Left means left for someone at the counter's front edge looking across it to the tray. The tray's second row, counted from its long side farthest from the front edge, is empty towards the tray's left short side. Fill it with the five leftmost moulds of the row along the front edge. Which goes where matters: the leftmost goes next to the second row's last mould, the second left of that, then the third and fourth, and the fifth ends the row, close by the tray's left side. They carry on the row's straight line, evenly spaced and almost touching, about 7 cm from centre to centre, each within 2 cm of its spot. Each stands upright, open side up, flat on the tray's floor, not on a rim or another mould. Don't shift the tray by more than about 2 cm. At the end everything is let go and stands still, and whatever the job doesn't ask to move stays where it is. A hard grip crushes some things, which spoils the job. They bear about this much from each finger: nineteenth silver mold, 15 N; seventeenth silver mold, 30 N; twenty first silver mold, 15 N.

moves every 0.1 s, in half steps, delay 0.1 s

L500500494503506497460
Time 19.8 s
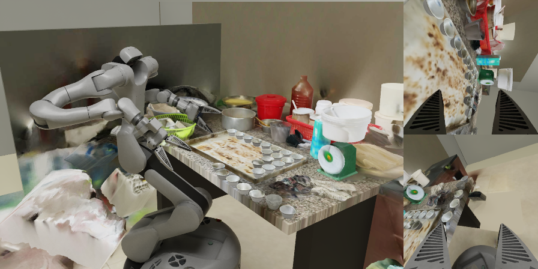C520 R477665612574561474442540429118e329622620 L519663738587538469536407488119e360626781

L501502485506514494460
L502504470513526489478e536504593
L502502459518536485500e551506611
L502504446525544480500
L501504438526550478500
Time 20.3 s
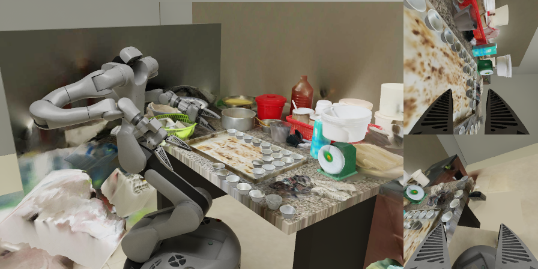C520 R477665612574561474442540429119e329622620 L519664731582534454521407469077e370627798

L501506438528554477500
L501506438528554477500
L501504438527554475500
L502504440527554475500
L502506442528552477500
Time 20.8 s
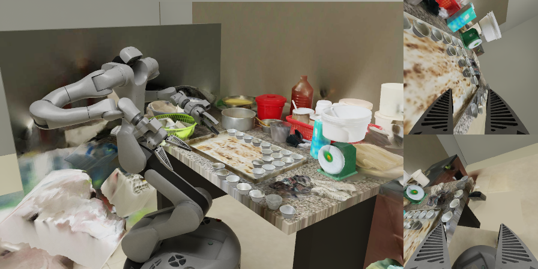C520 R477665612574561474442540429119e329622620 L519666717561534428482417446077e394630818

L505506443530552476500
L506504445529552475500
L507504449529552475500
L504506447529552475500
L507504449529552475500
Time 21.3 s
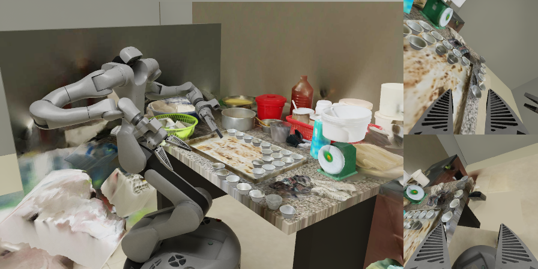C520 R477665612574561474442540429119e329622620 L518668705535542416446436445077e425626827

L509502450529552475500
L515500454528550473500
L518496455528550473500
L524490455528550471500
L538478459528548466500
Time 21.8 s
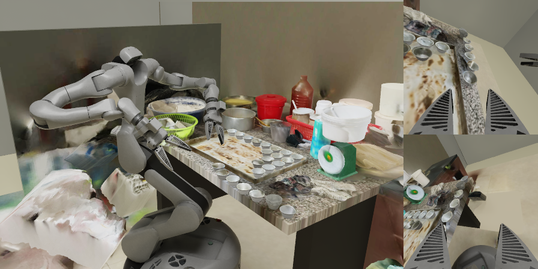C520 R477665612574561474442540429119e329622620 L515674691504559419415459466077e461611823

L540472452528552464500e628486420
L536470440528556464500e633488403
L530466430528560466500e636468387
L529464428528560466500e628444377
L529462428526560467500e613426372
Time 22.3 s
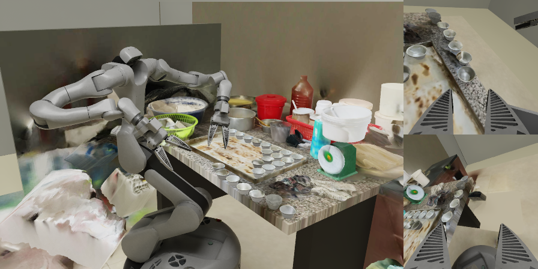C520 R477665612574561474442540429119e329622620 L517678681485579441401485505077e491603802

L529464428523556468500
L525474429521552471500
L514506438517542477500
L505530443513534483500
L497538463507518491500e515474441
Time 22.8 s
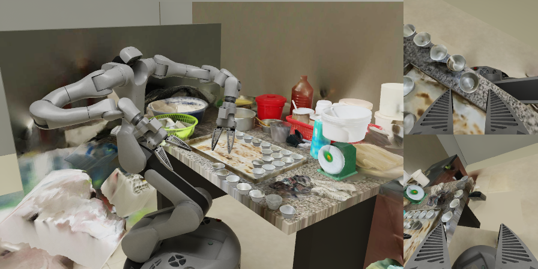C520 R477665612574561474442540429119e329622620 L521681668483592465410500543077e507591776

L496530476501508496500e506480470
L509506488
L503500497
hold
hold
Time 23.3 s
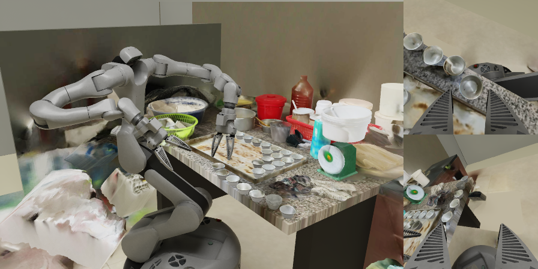C520 R477665612574561474442540429119e329622620 L520685665484593466411501546077e509589769

hold
L496518495
L494532494
L490538495
L495524498
L497518497e501498491
L498520494e502496489
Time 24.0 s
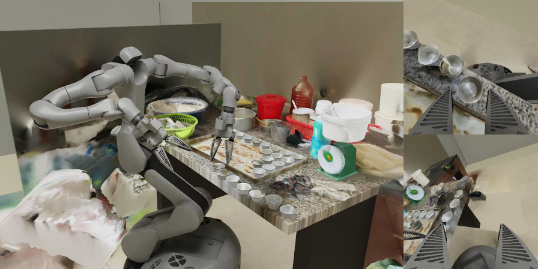C520 R477665612574561474442540429119e329622620 L519692664483593466411501546077e509591768

L499512492
L500510494
L498512494
L497514497
L495512498
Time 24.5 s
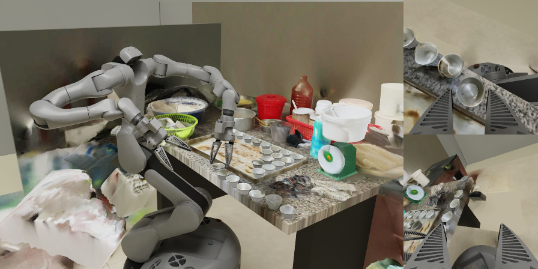C520 R477665612574561474442540429119e329622620 L519694662484593466411502546077e509591766

L497512497
L497512499
L500508500
L500506500
L500504500
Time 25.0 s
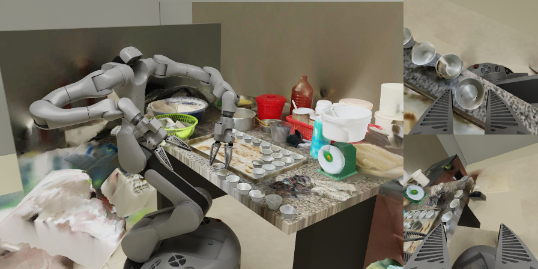C520 R477665612574561474442540429119e329622620 L518696662484593466411501546077e509592766

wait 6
L501500502500500500482
L501500502500500500482
L500500500500500500493
hold
hold
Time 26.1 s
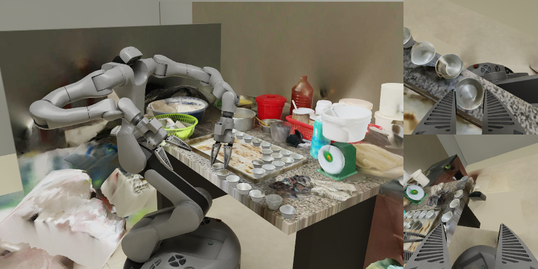C520 R477665612574561474442540429119e329622620 L518696662484593466411501546062e509591766

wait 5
L500482500
L501464502
L512428510500496500500
L520406520500492500500
L553416551500480500500
L577436578500472500500
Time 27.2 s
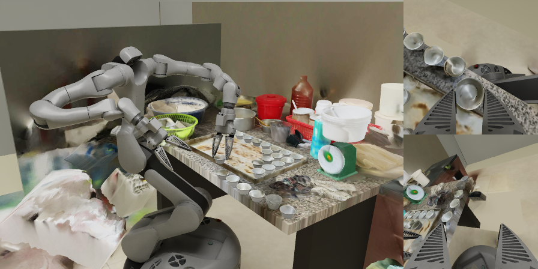C520 R477665612574561474442540429119e329622620 L521683665485593466409501542062e509586770

L595464598500468500500
L596482601500468500500
L598490605501470502500
L597490603499472503500e479478552
L599490602498480501500
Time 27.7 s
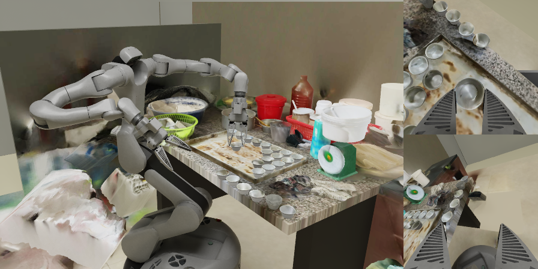C520 R477665612574561474442540429119e329622620 L544677689494593464402500518062e505581785

L603486601499484498500
L603488601499496498500
L598492601497508499500
L584508585497510499500
L569526567499510498500
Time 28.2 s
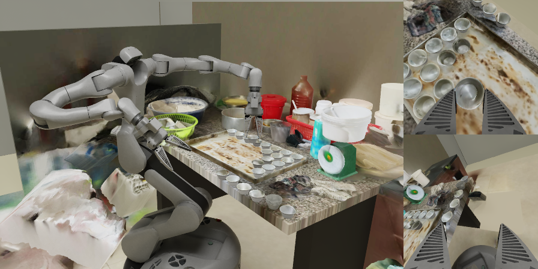C520 R477665612574561474442540429119e329622620 L568677714496593463401501513062e503579789

L536536536500508500500e516502462
L511536513e511498473
L511504494
L506494494
L502494493
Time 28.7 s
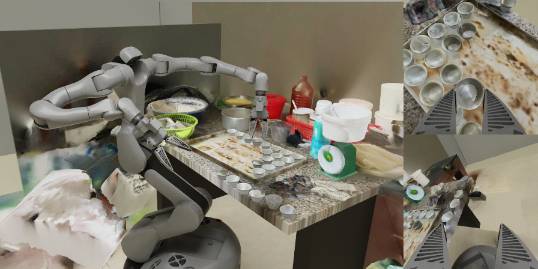C520 R477665612574561474442540429119e329622620 L575684722494593463402501517062e505580784

L502494495
L501494496
L501494496
L500494494
L500494494
L501494496
L501494496
L501494496
L501494496
L501494496
L501496496
hold
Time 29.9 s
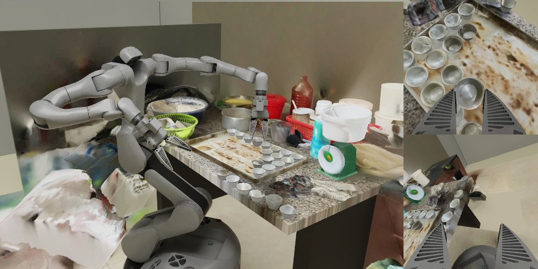C520 R477665612574561474442540429119e329622620 L575683722495593463402501517062e505580784

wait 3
L498516501
L498530501
L494536502
L494524500
L496522499e504496488
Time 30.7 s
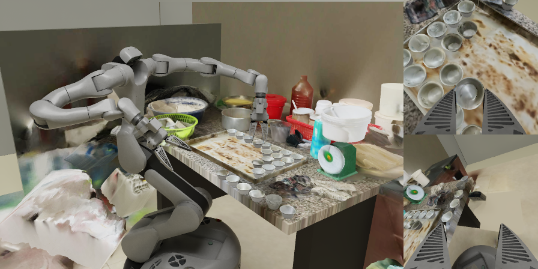C520 R477665612574561474442540429119e329622620 L575687721495593463402502517062e505581783

L496522499e505494485
L508506497
L506506498
L500512500
L496514501
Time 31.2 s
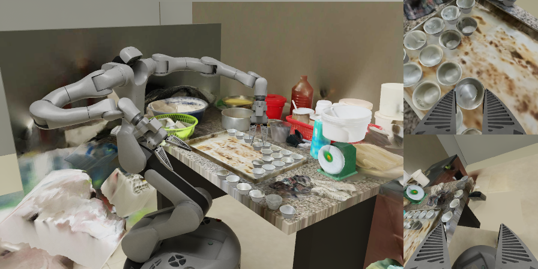C520 R477665612574561474442540429119e329622620 L575691721495593463402501517062e506581781

L496514501
L498516501
L498514501e504494488
L496508499501500502509e502492489
L507490495499500498509
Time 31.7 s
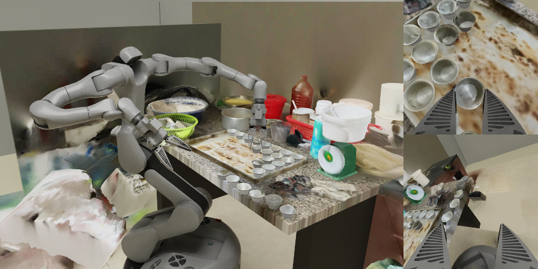C520 R477665612574561474442540429119e329622620 L574694722494593463402500517064e506581780

L504496499499500498506
hold
hold
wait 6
L499482503
L500466506
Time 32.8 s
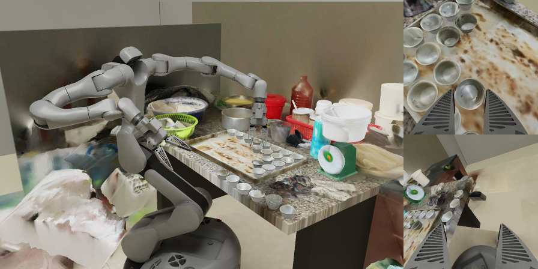C520 R477665612574561474442540429119e329622620 L574693721495593463402501517070e506579781

L494434502
L488410496
L465416455500504500500
L443436419e491452503
L427466392500506500509
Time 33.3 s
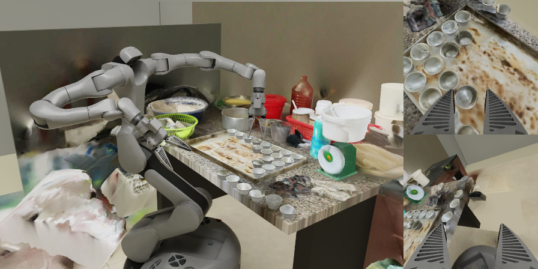C520 R477665612574561474442540429119e329622620 L567677714494593463402501518070e504572784

L427482386500508500509
L419496382500508500505
L417500383500506500500
L415500384501506502500
L416502386501508502500
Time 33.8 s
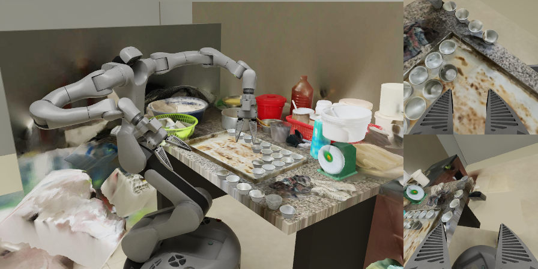C520 R477665612574561474442540429119e329622620 L550673685494593463403502523078e505567776

L414506385501508502500
L412508385501508504500e515520429
L412514387501506504500e514528422
L413528389501506504500
L427546410501506504500
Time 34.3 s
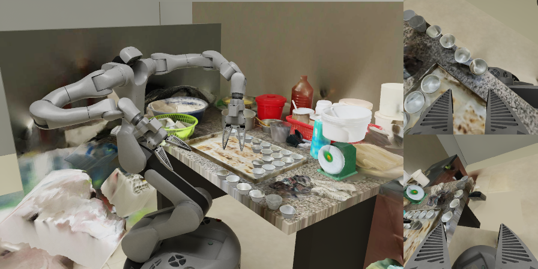C520 R477665612574561474442540429119e329622620 L531674656492593463404502528078e508570761

L442558427
L463556458
L477546478
L489528493
L493514498
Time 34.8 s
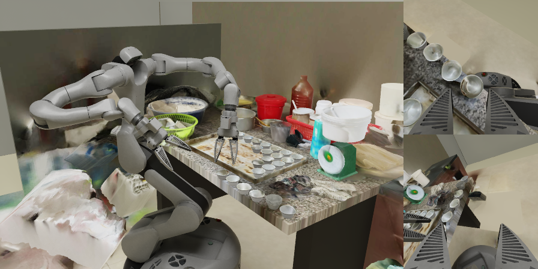C520 R477665612574561474442540429119e329622620 L524684646490593464404501529078e509576750

L496506499
L496506499
L496506499
L496504499
L496504499
L498504501
L498504501
L498504501
L498504501
L498504501
hold
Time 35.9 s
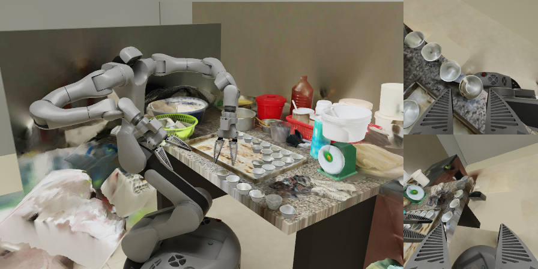C520 R477665612574561474442540429119e329622620 L524685646490593464404501529078e509577749

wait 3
L496516495
L495528491
L497530491
L500518494
L500514494
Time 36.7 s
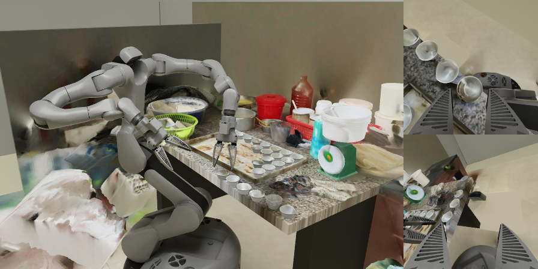C520 R477665612574561474442540429119e329622620 L522690644489593464404500529078e509580748

L500516494
L500516494
L501512496
L502510495
L503510497
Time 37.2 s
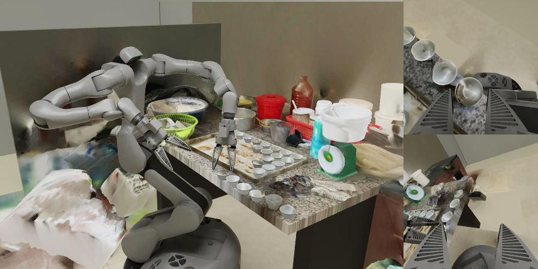C520 R477665612574561474442540429119e329622620 L522693643489593464404500529078e508582746

L501510497
L501510496
L503508497
L504504499499500498480
L504500499499500498480
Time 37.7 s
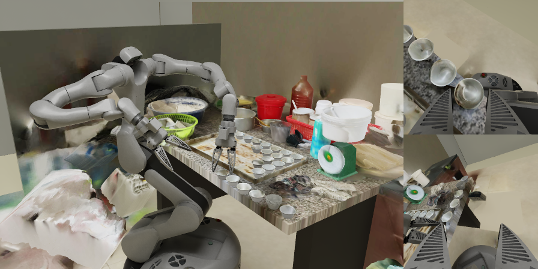C520 R477665612574561474442540429119e329622620 L522695642489593464404501529066e508583745

L502500499500500500492
hold
hold
hold
hold
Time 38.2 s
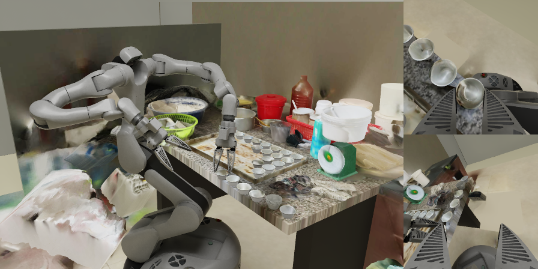C520 R477665612574561474442540429118e329622620 L522695642489593464404501529061e508582746

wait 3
L500482500
L500466500
L505434509
L509414520
L529416556499498498500
L543430589499496498500
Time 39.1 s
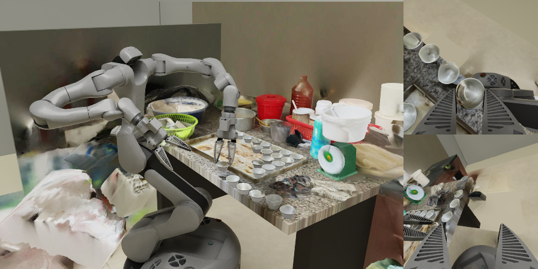C520 R477665612574561474442540429118e329622620 L524681647489593464405501530061e508575752

L555458612500494500500
L560480619500494500500
L561490622499494498500
L561490621499494498500e481502600
L559492621497494499500e476506594
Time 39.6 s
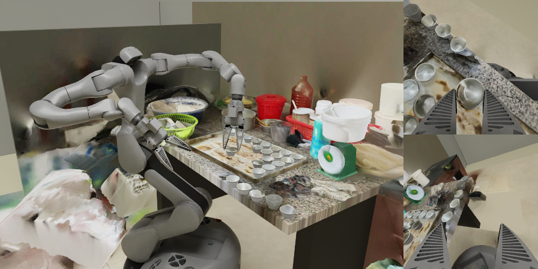C520 R477665612574561474442540429118e329622620 L538676677491593464403501526061e506570774

L554498621498494501500
L554496621500494500500
L560490619499494498500
L561490621497492499500
L561492621498492501500
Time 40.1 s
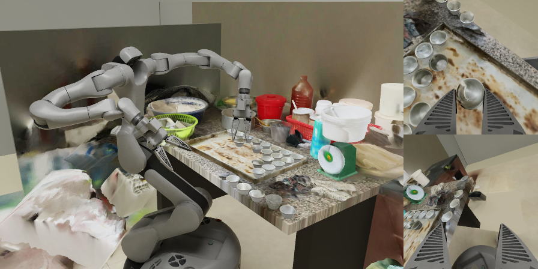C520 R477665612574561474442540429118e329622620 L549676704492593464403501523061e501571791

L559496621500494500500
L558500619499494498500
L548514597
L537532580
L518538544500498500500
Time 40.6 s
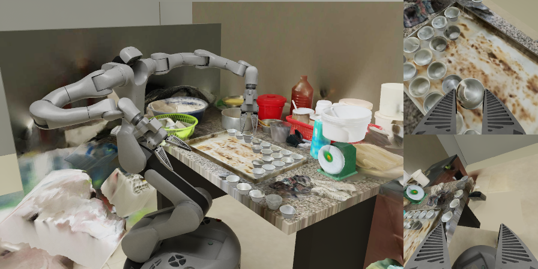C520 R477665612574561474442540429118e329622620 L562677731494593463402501519061e496572800

L507536521
L502522506
L501508502
hold
hold
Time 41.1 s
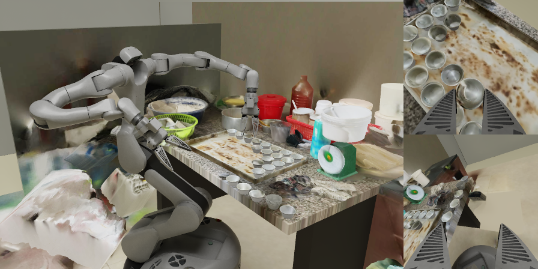C520 R477665612574561474442540429118e329622620 L564683736494593463402501518061e496575800

hold
L501518497
L501532497
L497536499
L497522499
L497518497
L499518496
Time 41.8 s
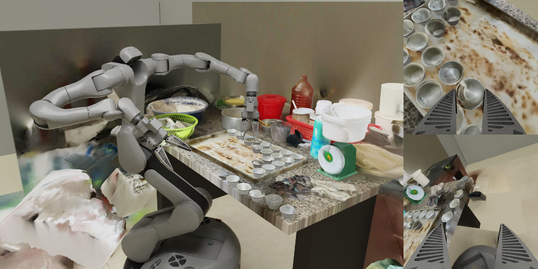C520 R477665612574561474442540429118e329622620 L564689736495593464402502518061e497577799

L497518497
L497514497e507494489
L497512497e507492489
L512494491
L506500494
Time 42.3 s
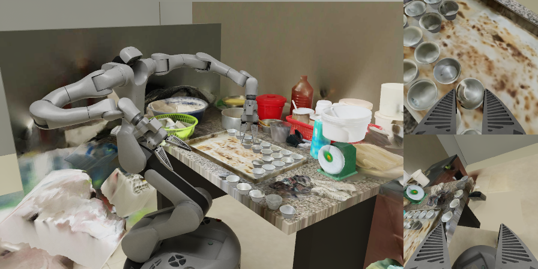C520 R477665612574561474442540429118e329622620 L564694736494593464402501518061e498577797

L503506497
L499508498
L497504497499498503510
L497502497499498503510
L497502499498500501507
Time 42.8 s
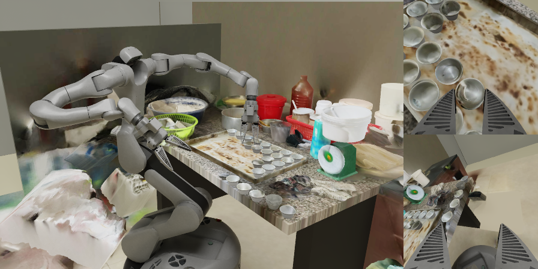C520 R477665612574561474442540429118e329622620 L564694736495593463402501518069e499578797

hold
hold
hold
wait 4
L501482502
L502464506
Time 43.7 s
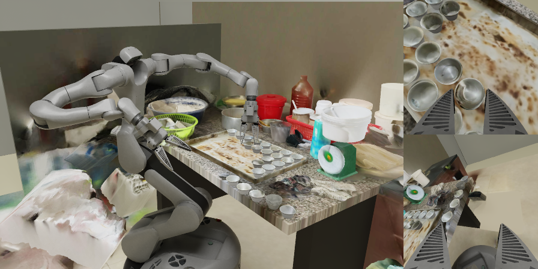C520 R477665612574561474442540429118e329622620 L564694736494593463402501518070e498577797

L502430499
L499406492500498500500
L487414447493492498500
L473434408489490500500
L460466383487490500509
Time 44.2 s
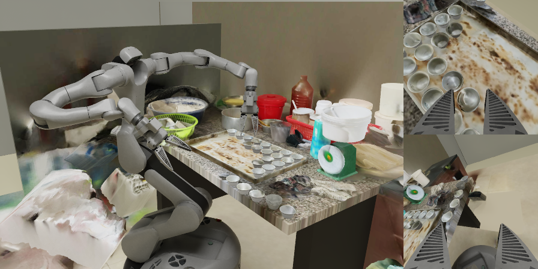C520 R477665612574561474442540429118e329622620 L561678729495591459401501514070e496572800

L459486375487490500509
L454500374488490502505
L453504375490490502500
L451506375490490502500
L448506374490490502500
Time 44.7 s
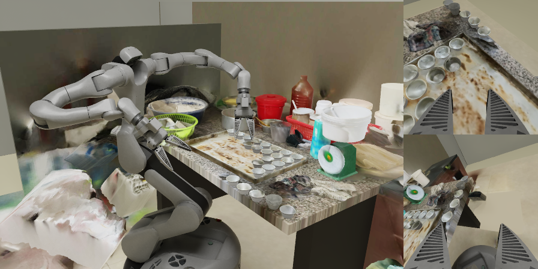C520 R477665612574561474442540429118e329622620 L552674697500585448400502503078e497572797

L448508374489492500500
L447508372487492500500e525538463
L447508372488492502500e527546456
L441520379491490503500
L442522374490492502500
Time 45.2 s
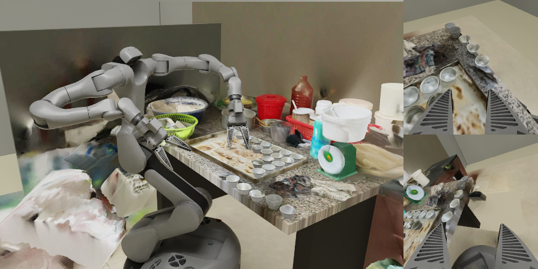C520 R477665612574561474442540429118e329622620 L542673664506578438400502492078e503578787

L445522373489494500500
L458534390492494501500
L470546411494496502500e514560438
L482544445e507552459
L488548472
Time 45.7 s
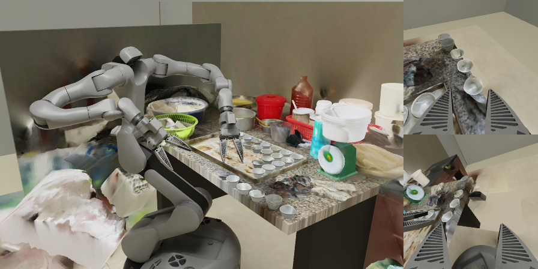C520 R477665612574561474442540429118e329622620 L533680638510573433401501486078e508589773

L496526489
L498508494
hold
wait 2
L504516488
L504528475
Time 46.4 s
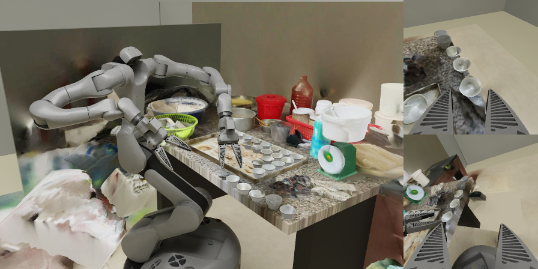C520 R477665612574561474442540429118e329622620 L533685635510573433401501486078e509593769

L498520482
L496518482
L500522481
L498524482
L498512488
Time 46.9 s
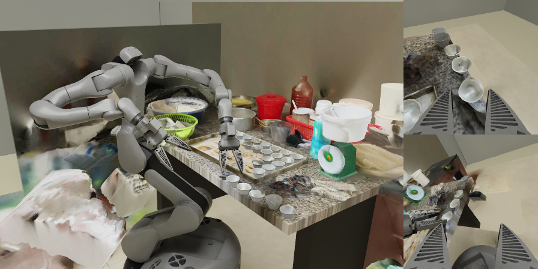C520 R477665612574561474442540429118e329622620 L533691630510573433401501486078e509596764

L498510490
L500510489
L499512492
L499510492
L499510492
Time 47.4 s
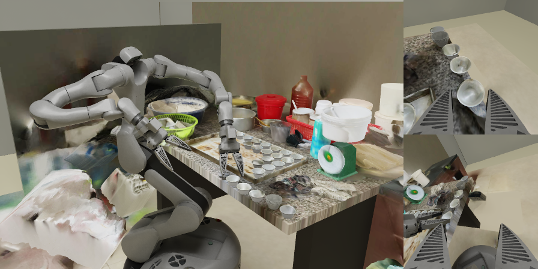C520 R477665612574561474442540429118e329622620 L534693627510573433401501486078e509597761

L497508492
L498508494
L501508496
L499504496
hold
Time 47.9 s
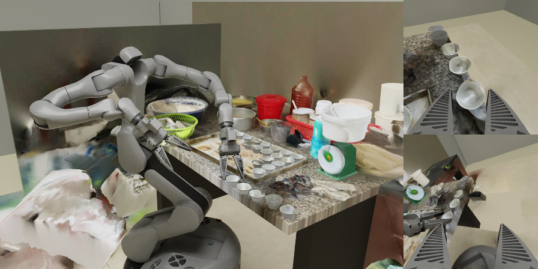C520 R477665612574561474442540429118e329622620 L534695626510573433401501486078e509598759

hold
hold
hold
L500502500500500500484
L501502502500500500484
L501500502500500500493
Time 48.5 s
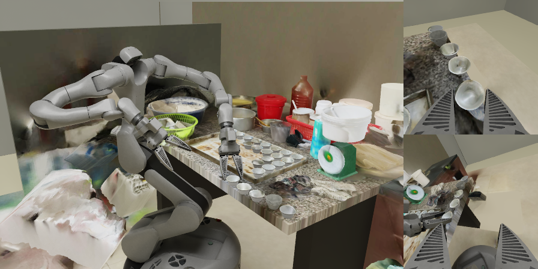C520 R477665612574561474442540429118e329622620 L533695626510573433401501486065e509598759

hold
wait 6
L500482500
L500464500
L504430511497496499500
L510410526499494498500
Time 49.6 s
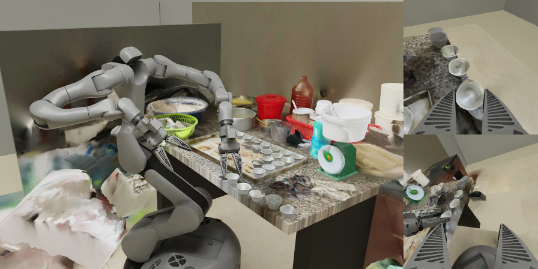C520 R477665612574561474442540429118e329622620 L533690627510573433401500486062e509597762

L518422572500486500500
L525440610499478498500
L528474637502474499500e469506626
L525496644502472499500e457514622
L518518649503470503500
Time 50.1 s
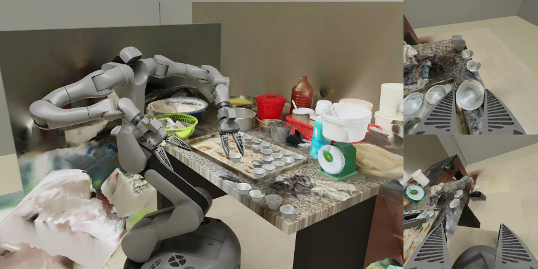C520 R477665612574561474442540429118e329622620 L537674648521572434404502471062e505591783

L519512646501470502500
L525504644500468500500
L525504646501468502500
L525502644501466502500
L525502646502462499500e413468576
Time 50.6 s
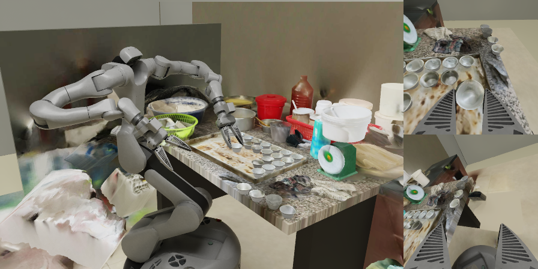C520 R477665612574561474442540429118e329622620 L543675686538573443417500444062e487588810

L525502646502458499500e410486562
L512514651504456505500
L490542612503468509500e416536539
L487550647504454511500e398558548
L493548686504438511500e381602558
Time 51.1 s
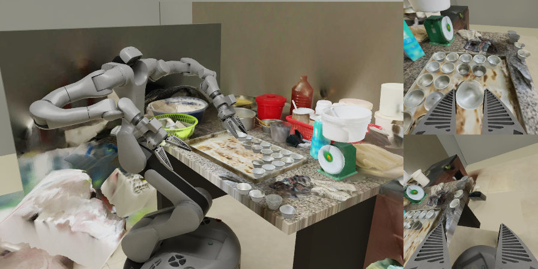C520 R477665612574561474442540429118e329622620 L550669704553570451430503429062e473588820

L497548722502420512500e371622560
L504550758502406512500e366618559
L502570763503404514500e375594549
L491590739504414516500e404544539
L476594640501450515500e447512519
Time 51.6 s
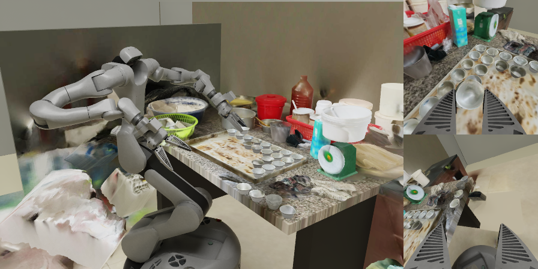C520 R477665612574561474442540429118e329622620 L556672737569570480470502405062e458603827

L476574545501484508500
L494530513
L500508506
L501502504
L503500503
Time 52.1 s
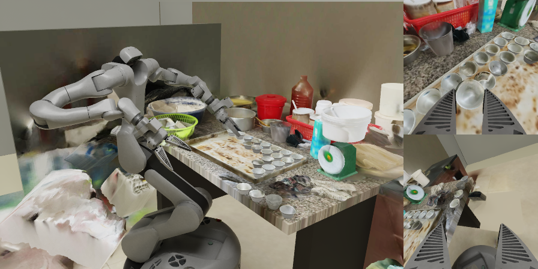C520 R477665612574561474442540429118e329622620 L553683749568573490484501401062e452605829

hold
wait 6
L500518500
L500532500
L503530501
L503514501
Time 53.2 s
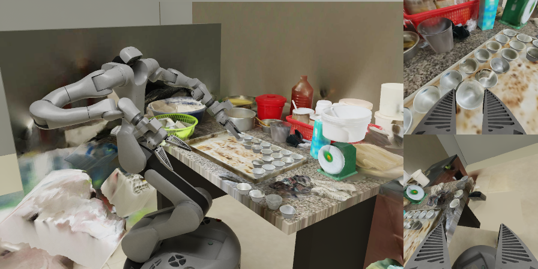C520 R477665612574561474442540429118e329622620 L552688749567573490484501401062e452606829

L503510501
L502514499
L502514499
L504510501
L503508501
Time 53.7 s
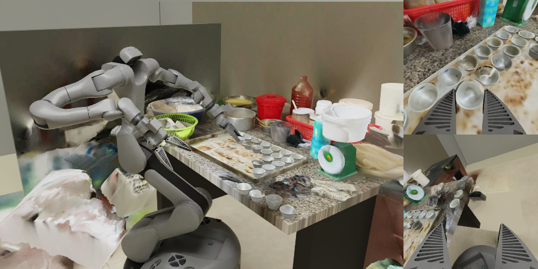C520 R477665612574561474442540429118e329622620 L552692749567573490485501401062e453607829

L502508499
L502508499
L503506501
L503504501e496514499
L500504500500500500509e496514499
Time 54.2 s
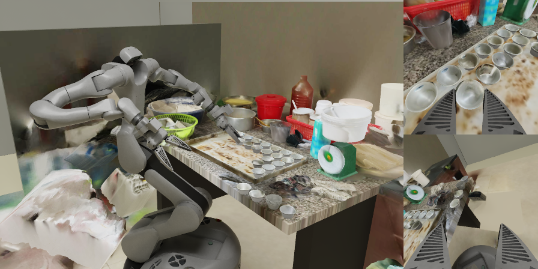C520 R477665612574561474442540429118e329622620 L553694749568573490485501401062e453608828

L502500499500500500509
L503500501500500500505
L501500504
hold
hold
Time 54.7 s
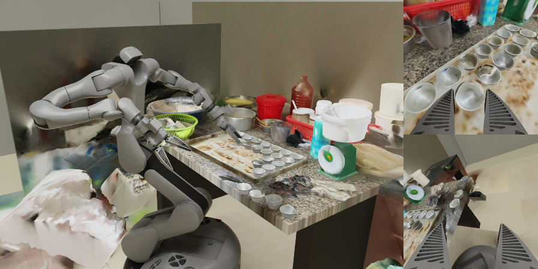C520 R477665612574561474442540429118e329622620 L553694749568573490485500401070e452609828

L496502501
hold
hold
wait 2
L493484498
L487468500
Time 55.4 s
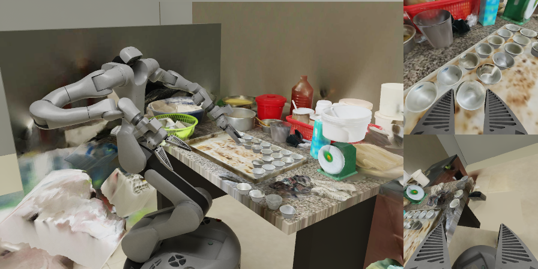C520 R477665612574561474442540429118e329622620 L553692749568573490485501401070e452608829

L473448489500504500500
L463434479501508502500
L464440436500520500500
L470452400499530498500
L485468376499536496509e572430476
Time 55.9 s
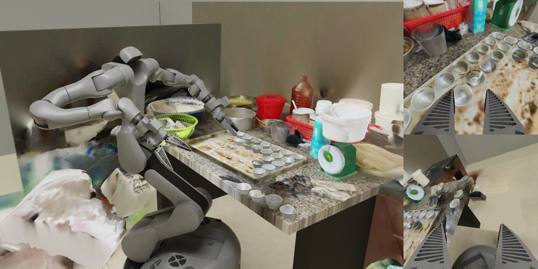C520 R477665612574561474442540429118e329622620 L546680741567573483476500403070e452604829

L497482369501538496509e593398458
L506484370500538494505
L524464372498536490500
L530450347495540487500e572618453
L526448318493546488500e581634435
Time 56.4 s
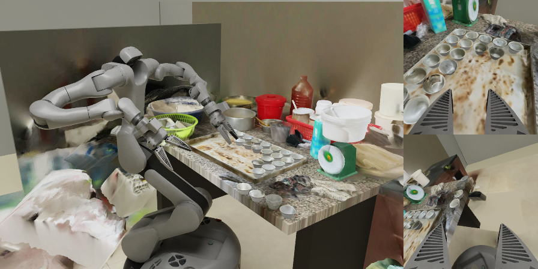C520 R477665612574561474442540429118e329622620 L541682714557574466449500414078e469596821

L519448310491548488500e586606416
L518452332490542491500
L509472354494538494500
L505478360494536496500
L503480361494536496500
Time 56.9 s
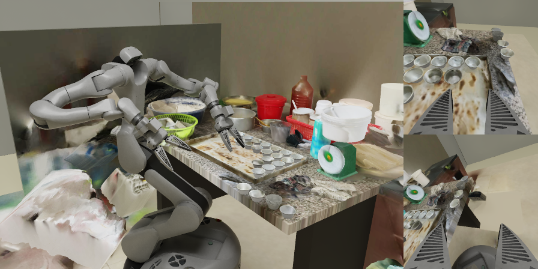C520 R477665612574561474442540429118e329622620 L542678671542569441418500442078e488617800

L503482361495538498500
L503482361495538498500
L506478364494536496500
L506482364494534496500
L506488364494532496500
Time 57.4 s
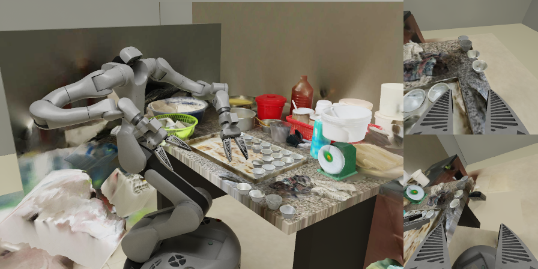C520 R477665612574561474442540429118e329622620 L541679638520567429404500472078e501615778

L509504384497524497500
L511516407497518497500
L508520440497510497500
L506518464
L503510484
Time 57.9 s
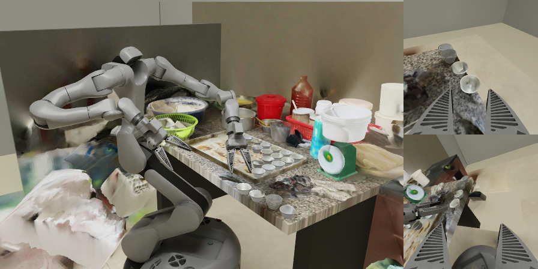C520 R477665612574561474442540429118e329622620 L542684618511566425401501486078e505611760

L502502495
hold
hold
L505514485
L506526470
L502516476
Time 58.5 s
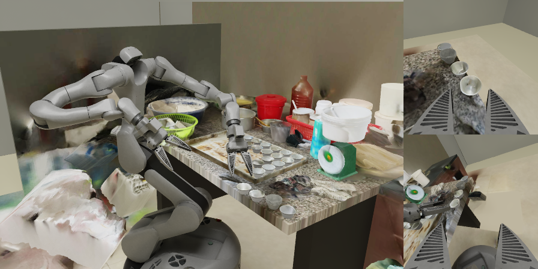C520 R477665612574561474442540429118e329622620 L543688616511566426401501486078e505612756

L502512476
L506516475
L504516475
L503506484
L502506487
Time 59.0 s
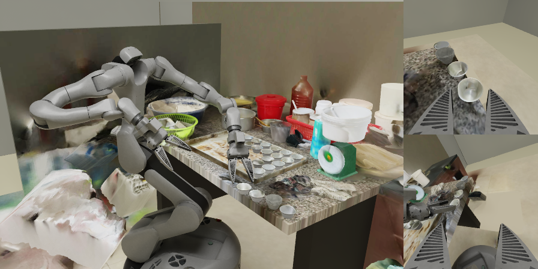C520 R477665612574561474442540429118e329622620 L543691611511566425401501486078e504612750

L504508488
L502508489
L502504489
L503504490
L503504490
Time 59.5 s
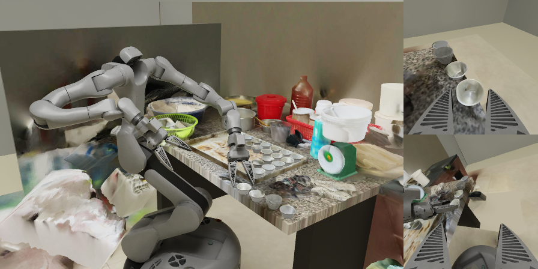C520 R477665612574561474442540429118e329622620 L543694608511566425401501486078e504613747

L503504490
L503504490
L502502495
L501500497500500500481
L502498499500500500481
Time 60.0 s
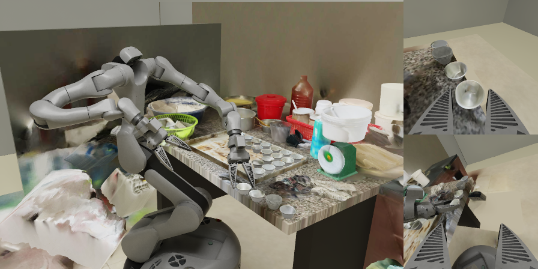C520 R477665612574561474442540429118e329622620 L543695607511566425401501486072e503613745

L502498499500500500492
hold
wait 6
L500482500
L500466500
L502436512500496500500
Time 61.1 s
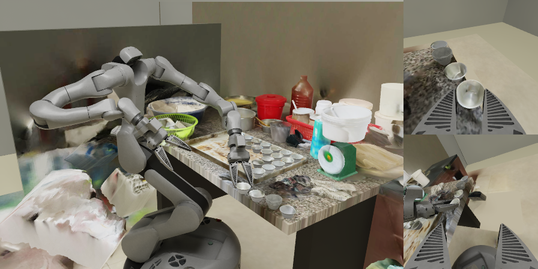C520 R477665612574561474442540429118e329622620 L543693607511566425401501486061e504612746

L504416524500494500500
L504424564499486498500
L503440601499476498500
L495484632503472501500
L492512641504470501500
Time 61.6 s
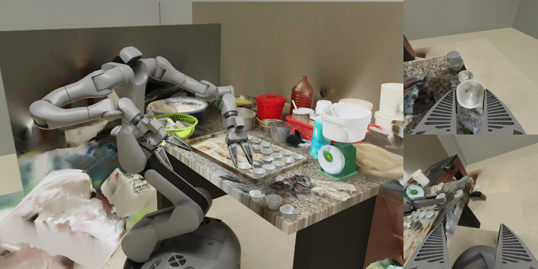C520 R477665612574561474442540429118e329622620 L545672623523564427404501471061e503614764

L490524644504470501500
L487526641503470503500
L490524642503470503500
L488524643503470503500
L487522641504470501500
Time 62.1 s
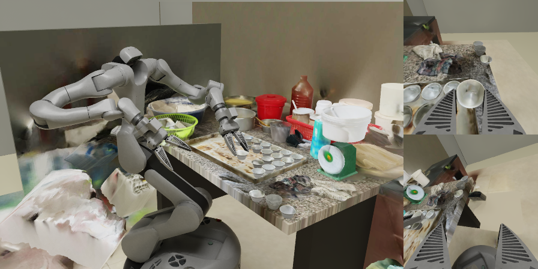C520 R477665612574561474442540429118e329622620 L545673657542564436416500445061e491624790

L488520638503468501500
L488518636503468501500
L486520637503470503500e429466592
L484520638503470503500e426450590
L487520641503468503500
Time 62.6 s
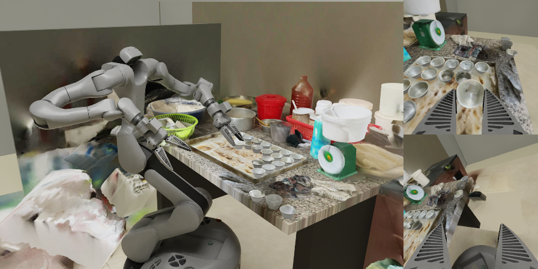C520 R477665612574561474442540429118e329622620 L545672691559564450435500424061e473621812

L482524638503470503500
L478528638504470505500
L468536635505470507500
L466540636503470509500
L470536634501470508500
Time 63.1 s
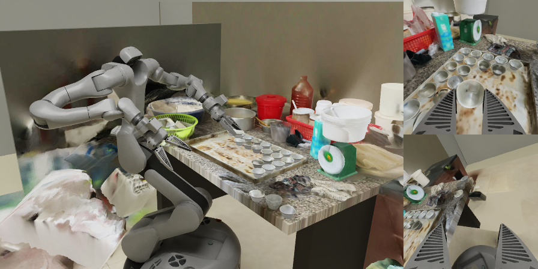C520 R477665612574561474442540429118e329622620 L546671722570563467457501410061e453612827

L474532635503470508500
L478528633502468506500e399506520
L482522632501468504500e405498515
L484536608499474504500
L487548588501480502500
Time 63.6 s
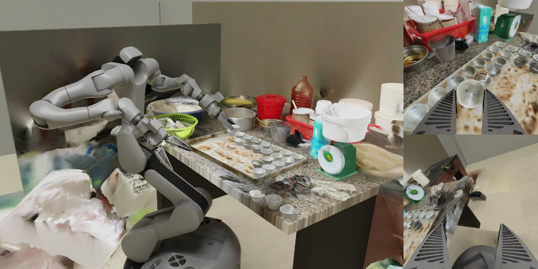C520 R477665612574561474442540429118e329622620 L543676757575565488484501401061e428616832

L491544552501488502500
L491542522499494503500
L498522507
L498508505
hold
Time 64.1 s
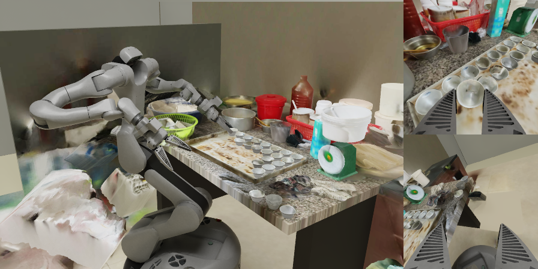C520 R477665612574561474442540429118e329622620 L542683763575565492490500401061e421618832

hold
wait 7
L500516500
L500530500
L497536503
L497522503
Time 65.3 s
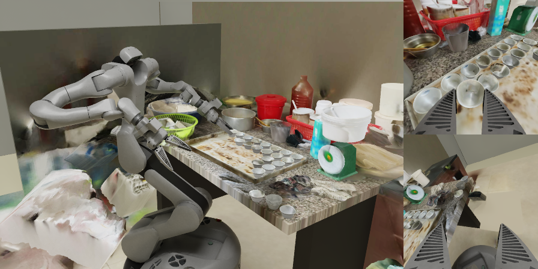C520 R477665612574561474442540429118e329622620 L542687763576565492490501401061e420619831

L497520503
L499522503
L499522503
L499518503
L499514503
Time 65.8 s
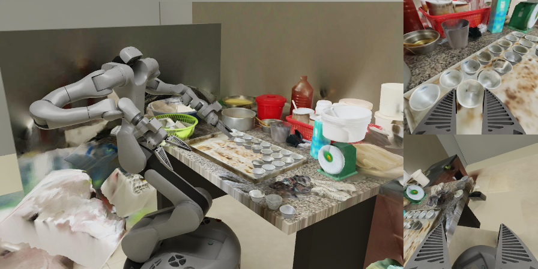C520 R477665612574561474442540429118e329622620 L542691763576565492490501401061e420620831

L497514503e494516494
L496516501e493518492
L498514501
L501510502
L501506502501500502510
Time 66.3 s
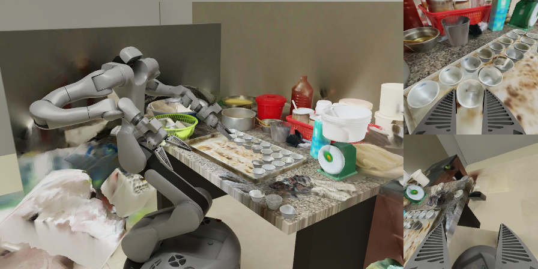C520 R477665612574561474442540429118e329622620 L541694764575565493490501401061e419622830

L502502499500500500510
L500502500500500500507
hold
hold
hold
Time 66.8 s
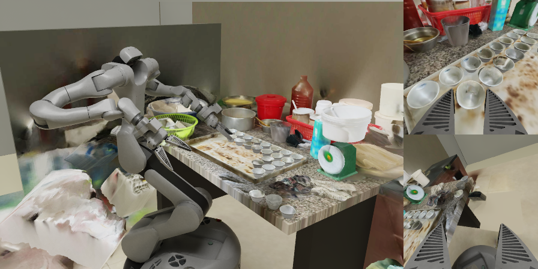C520 R477665612574561474442540429118e329622620 L542694764575565493490501401070e418622830

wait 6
L494484500
L485468501
L473442484500506500500
L463424469501510502500
L470436424501522502500
L484454387502532499500
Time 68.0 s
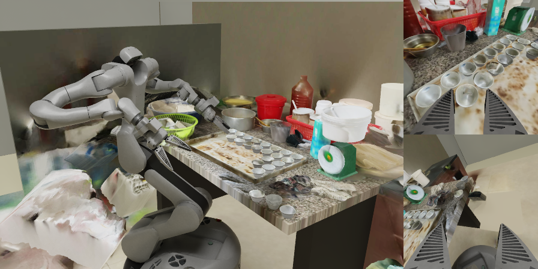C520 R477665612574561474442540429118e329622620 L536682759574566489485500401070e418618831

L503470367501536497508
L511480360501538497508
L521484363501536496505
L525480363501532496500
L526478365501528496500
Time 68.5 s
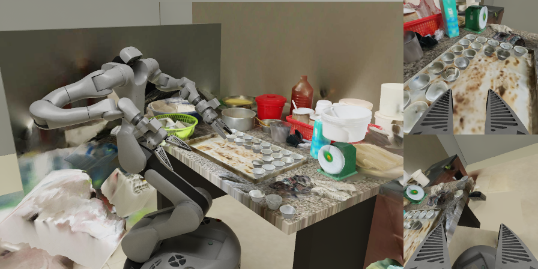C520 R477665612574561474442540429118e329622620 L534681722564568465453498412077e445614829

L536468370501526491500
L545460371500524489500
L550452361498522488500e604572418
L545450343497522491500e600598396
L542446334495522491500e598582382
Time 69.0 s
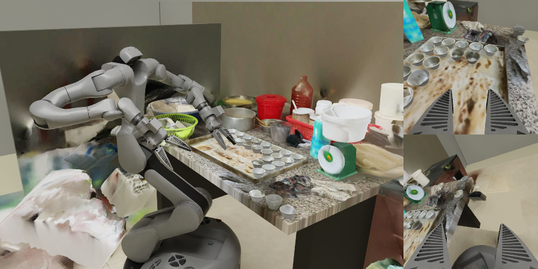C520 R477665612574561474442540429118e329622620 L536682691556569453436500423077e473617813

L535452345495516491500
L528464354495514493500
L522472354497512497500
L520476356497510497500
L520474356497508497500
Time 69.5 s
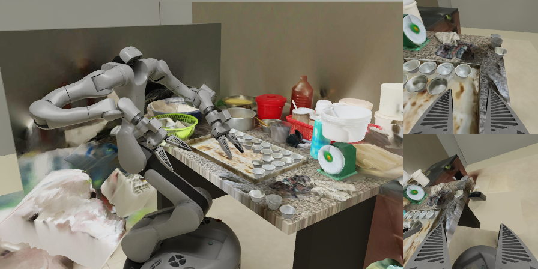C520 R477665612574561474442540429118e329622620 L541678655552566446427501431077e491629782

L514478357497508499500
L513478355497508499500
L513480355499508498500
L516486356499506498500
L517488358497506499500
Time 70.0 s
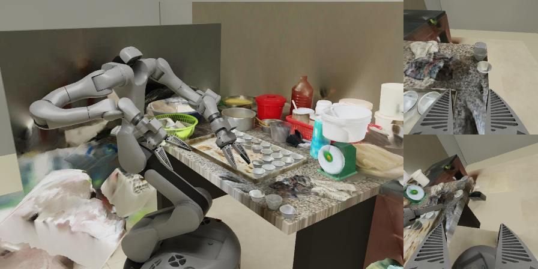C520 R477665612574561474442540429118e329622620 L544678624548567443423501436077e498626755

L517506383497504499500e496466400
L522520407497504499500e487472417
L511530441
L512522468
L510508486
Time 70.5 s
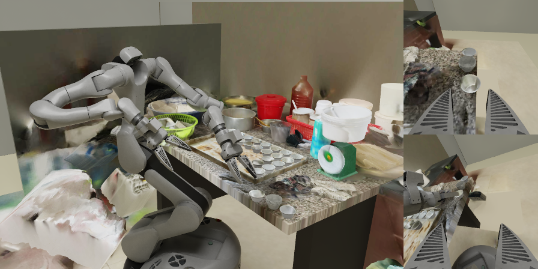C520 R477665612574561474442540429118e329622620 L548684601546566441421500439077e497619734

L507498495
L504494499
L504494499
L504494499
L504494499
L504494499
L504494499
L502496499
hold
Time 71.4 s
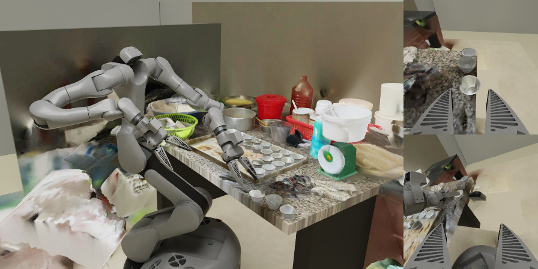C520 R477665612574561474442540429118e329622620 L549685600546566441421500439077e497618732

hold
L510512488
L519526476
L520528474
L519520476
L516516479
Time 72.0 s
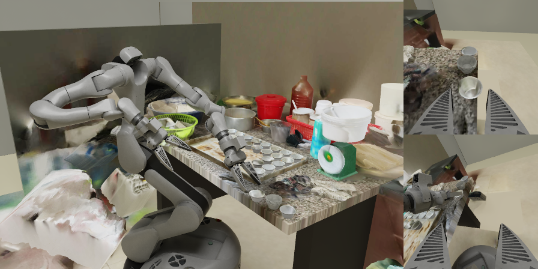C520 R477665612574561474442540429118e329622620 L552690595546566441421501439077e495616727

L508508487
L505506490
L507508489
L507508491
L505506492
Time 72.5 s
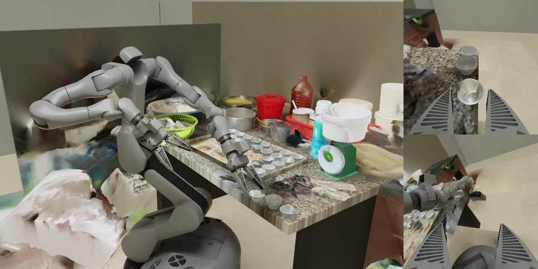C520 R477665612574561474442540429118e329622620 L554693593547566441421501439077e494613722

L505504492
L504504492
L504504492
L504506494
L503504497
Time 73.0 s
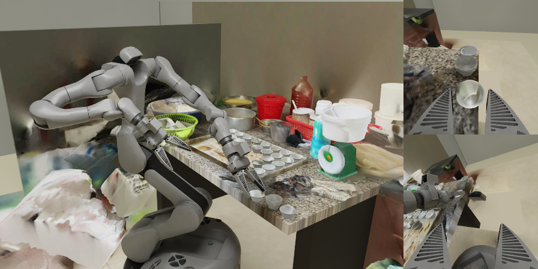C520 R477665612574561474442540429118e329622620 L556694591547566441421501439077e492611719

hold
hold
hold
hold
L500498500500500500484
L500498500500500500484
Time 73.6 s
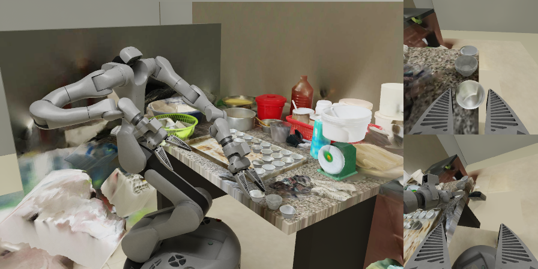C520 R477665612574561474442540429118e329622620 L556695591547566441421501439068e492611718

L500500500500500500493
hold
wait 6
L500482500
L500464500
L500434513
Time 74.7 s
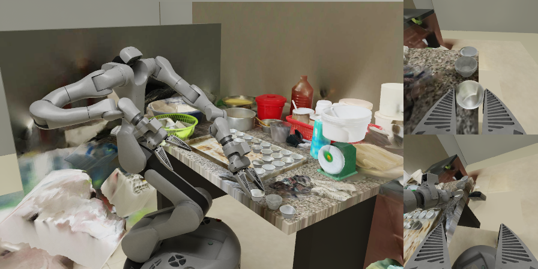C520 R477665612574561474442540429118e329622620 L556691591547566441421501439062e494611722

L497416527
L493426569500496500500
L488444607
L483484634503496501500
L483506642504494501500
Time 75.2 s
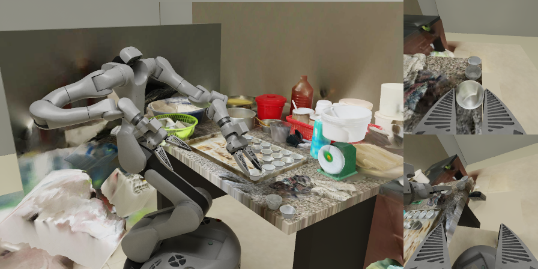C520 R477665612574561474442540429118e329622620 L554674605548565441423500437062e499616737

L480518644503494501500
L477518642503494501500e474566616
L478518644503494503500e469552613
L472520640503496503500
L477518642504494501500
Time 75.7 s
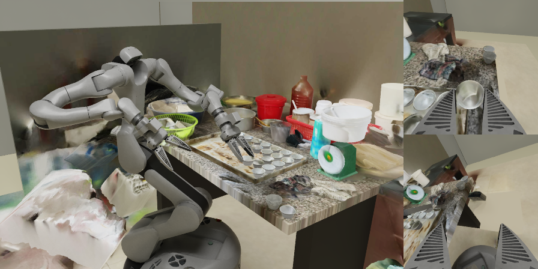C520 R477665612574561474442540429118e329622620 L550673639551565444426500433062e495630766

L477516642505494502500
L475516641503494503500e460480629
L477516642504494501500e453462634
L480512645504492501500
L475514643503490503500
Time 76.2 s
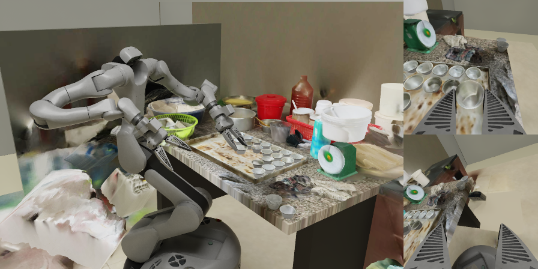C520 R477665612574561474442540429118e329622620 L546673673554566448430500428062e484627797

L470520641504490505500
L466526640506490504500
L462530641506488504500
L454536638505486507500
L449544642506484511500
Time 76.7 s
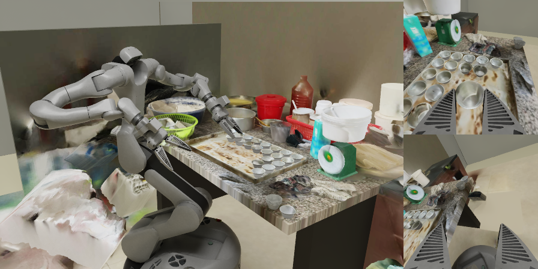C520 R477665612574561474442540429118e329622620 L544669710562564455440502420062e458613824

L446546649504482511500e349534546
L442550646504478511500e349546529
L448540638502476512500
L461524633501474508500
L465518634500472506500
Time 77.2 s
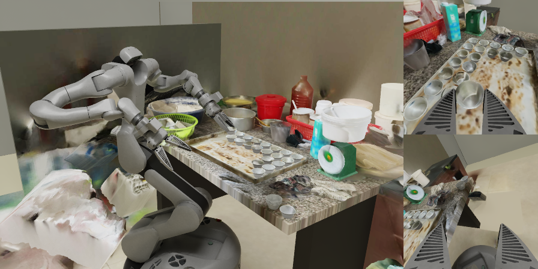C520 R477665612574561474442540429118e329622620 L538673742566567468455502411062e428616832

L467518631499472504500
L469520632499472504500
L472532610499476504500e411478490
L476544587499482504500e433478490
L482546551501490504500
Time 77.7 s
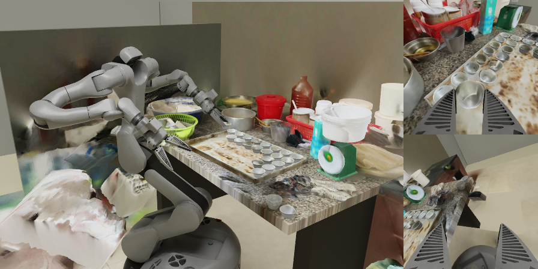C520 R477665612574561474442540429118e329622620 L532678775571569484477501403062e403617830

L490542525501494502500
L496524506
L497508503
hold
hold
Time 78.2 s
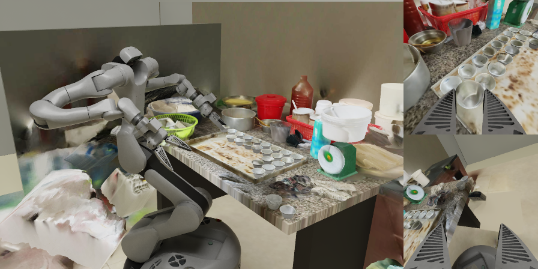C520 R477665612574561474442540429118e329622620 L531683778571569486479501402062e398617828

L498518501
L498530501
L496530501
L496516501
L498514501
L498516501
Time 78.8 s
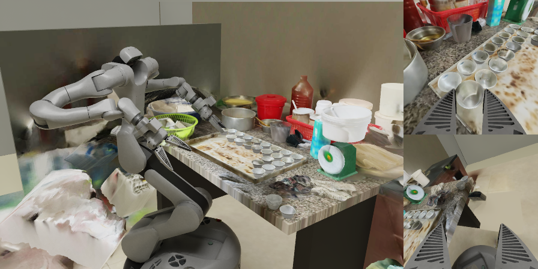C520 R477665612574561474442540429118e329622620 L531689778571569486479501402062e398617828

L498516501
L498514501
L498512501
L498512501
L498512501
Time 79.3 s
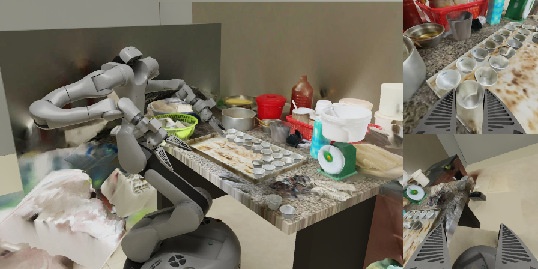C520 R477665612574561474442540429118e329622620 L531691777571569486479501402062e398618828

L499512503
L499508503500500500509
L498504501500500500509
L498502501501500502505
hold
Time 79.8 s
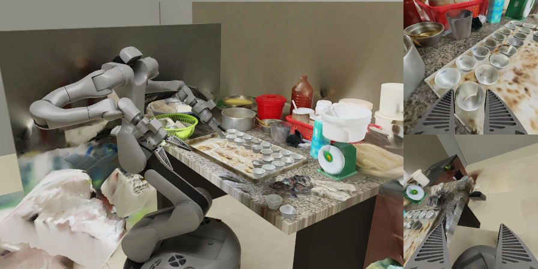C520 R477665612574561474442540429118e329622620 L530693777571569486479501402070e398618828

hold
hold
hold
hold
hold
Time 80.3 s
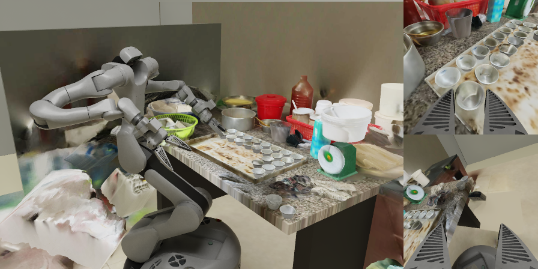C520 R477665612574561474442540429118e329622620 L530693778570570486479501402070e397617828

hold
L494482502
L486466503
L471436502
L461416504
L467410501
L475412501
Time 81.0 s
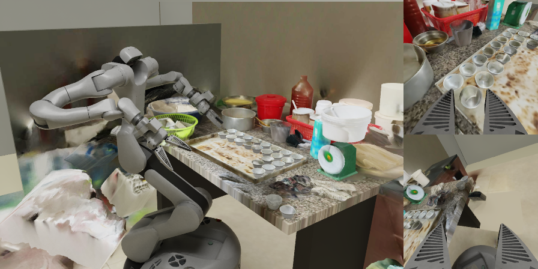C520 R477665612574561474442540429118e329622620 L525675779571569486480500402070e393612828

L487434498
L492460496e501452515
L497482497e499464509
L497498497
hold
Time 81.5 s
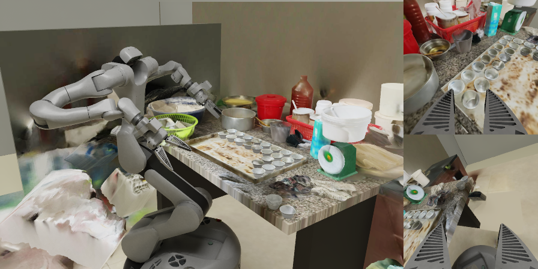C520 R477665612574561474442540429118e329622620 L524665779570570486479501402070e392604830

hold
hold
hold
hold
hold
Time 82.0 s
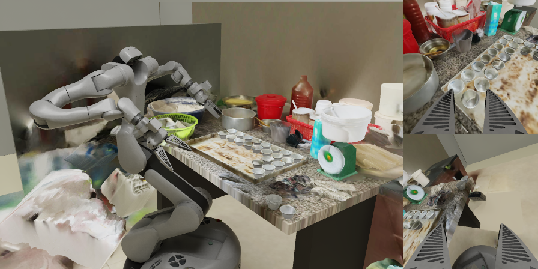C520 R477665612574561474442540429118e329622620 L524665779570570486479501402070e392604830

hold
hold
hold
hold
hold
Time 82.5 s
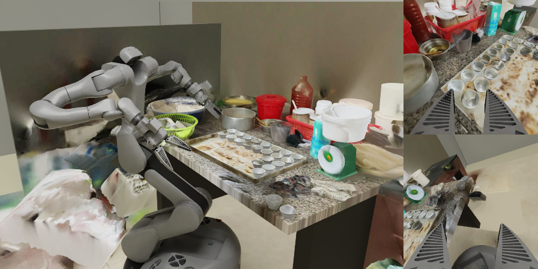C520 R477665612574561474442540429118e329622620 L524665779570570486479501402070e392604830

hold
hold
hold
hold
hold
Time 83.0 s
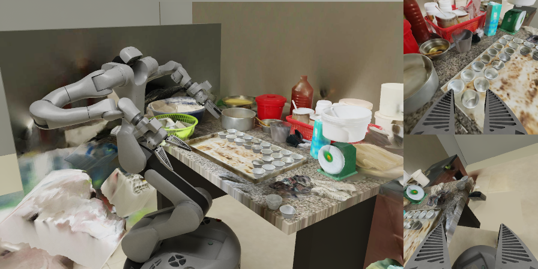C520 R477665612574561474442540429118e329622620 L524665779570570486479501402070e392604830

done
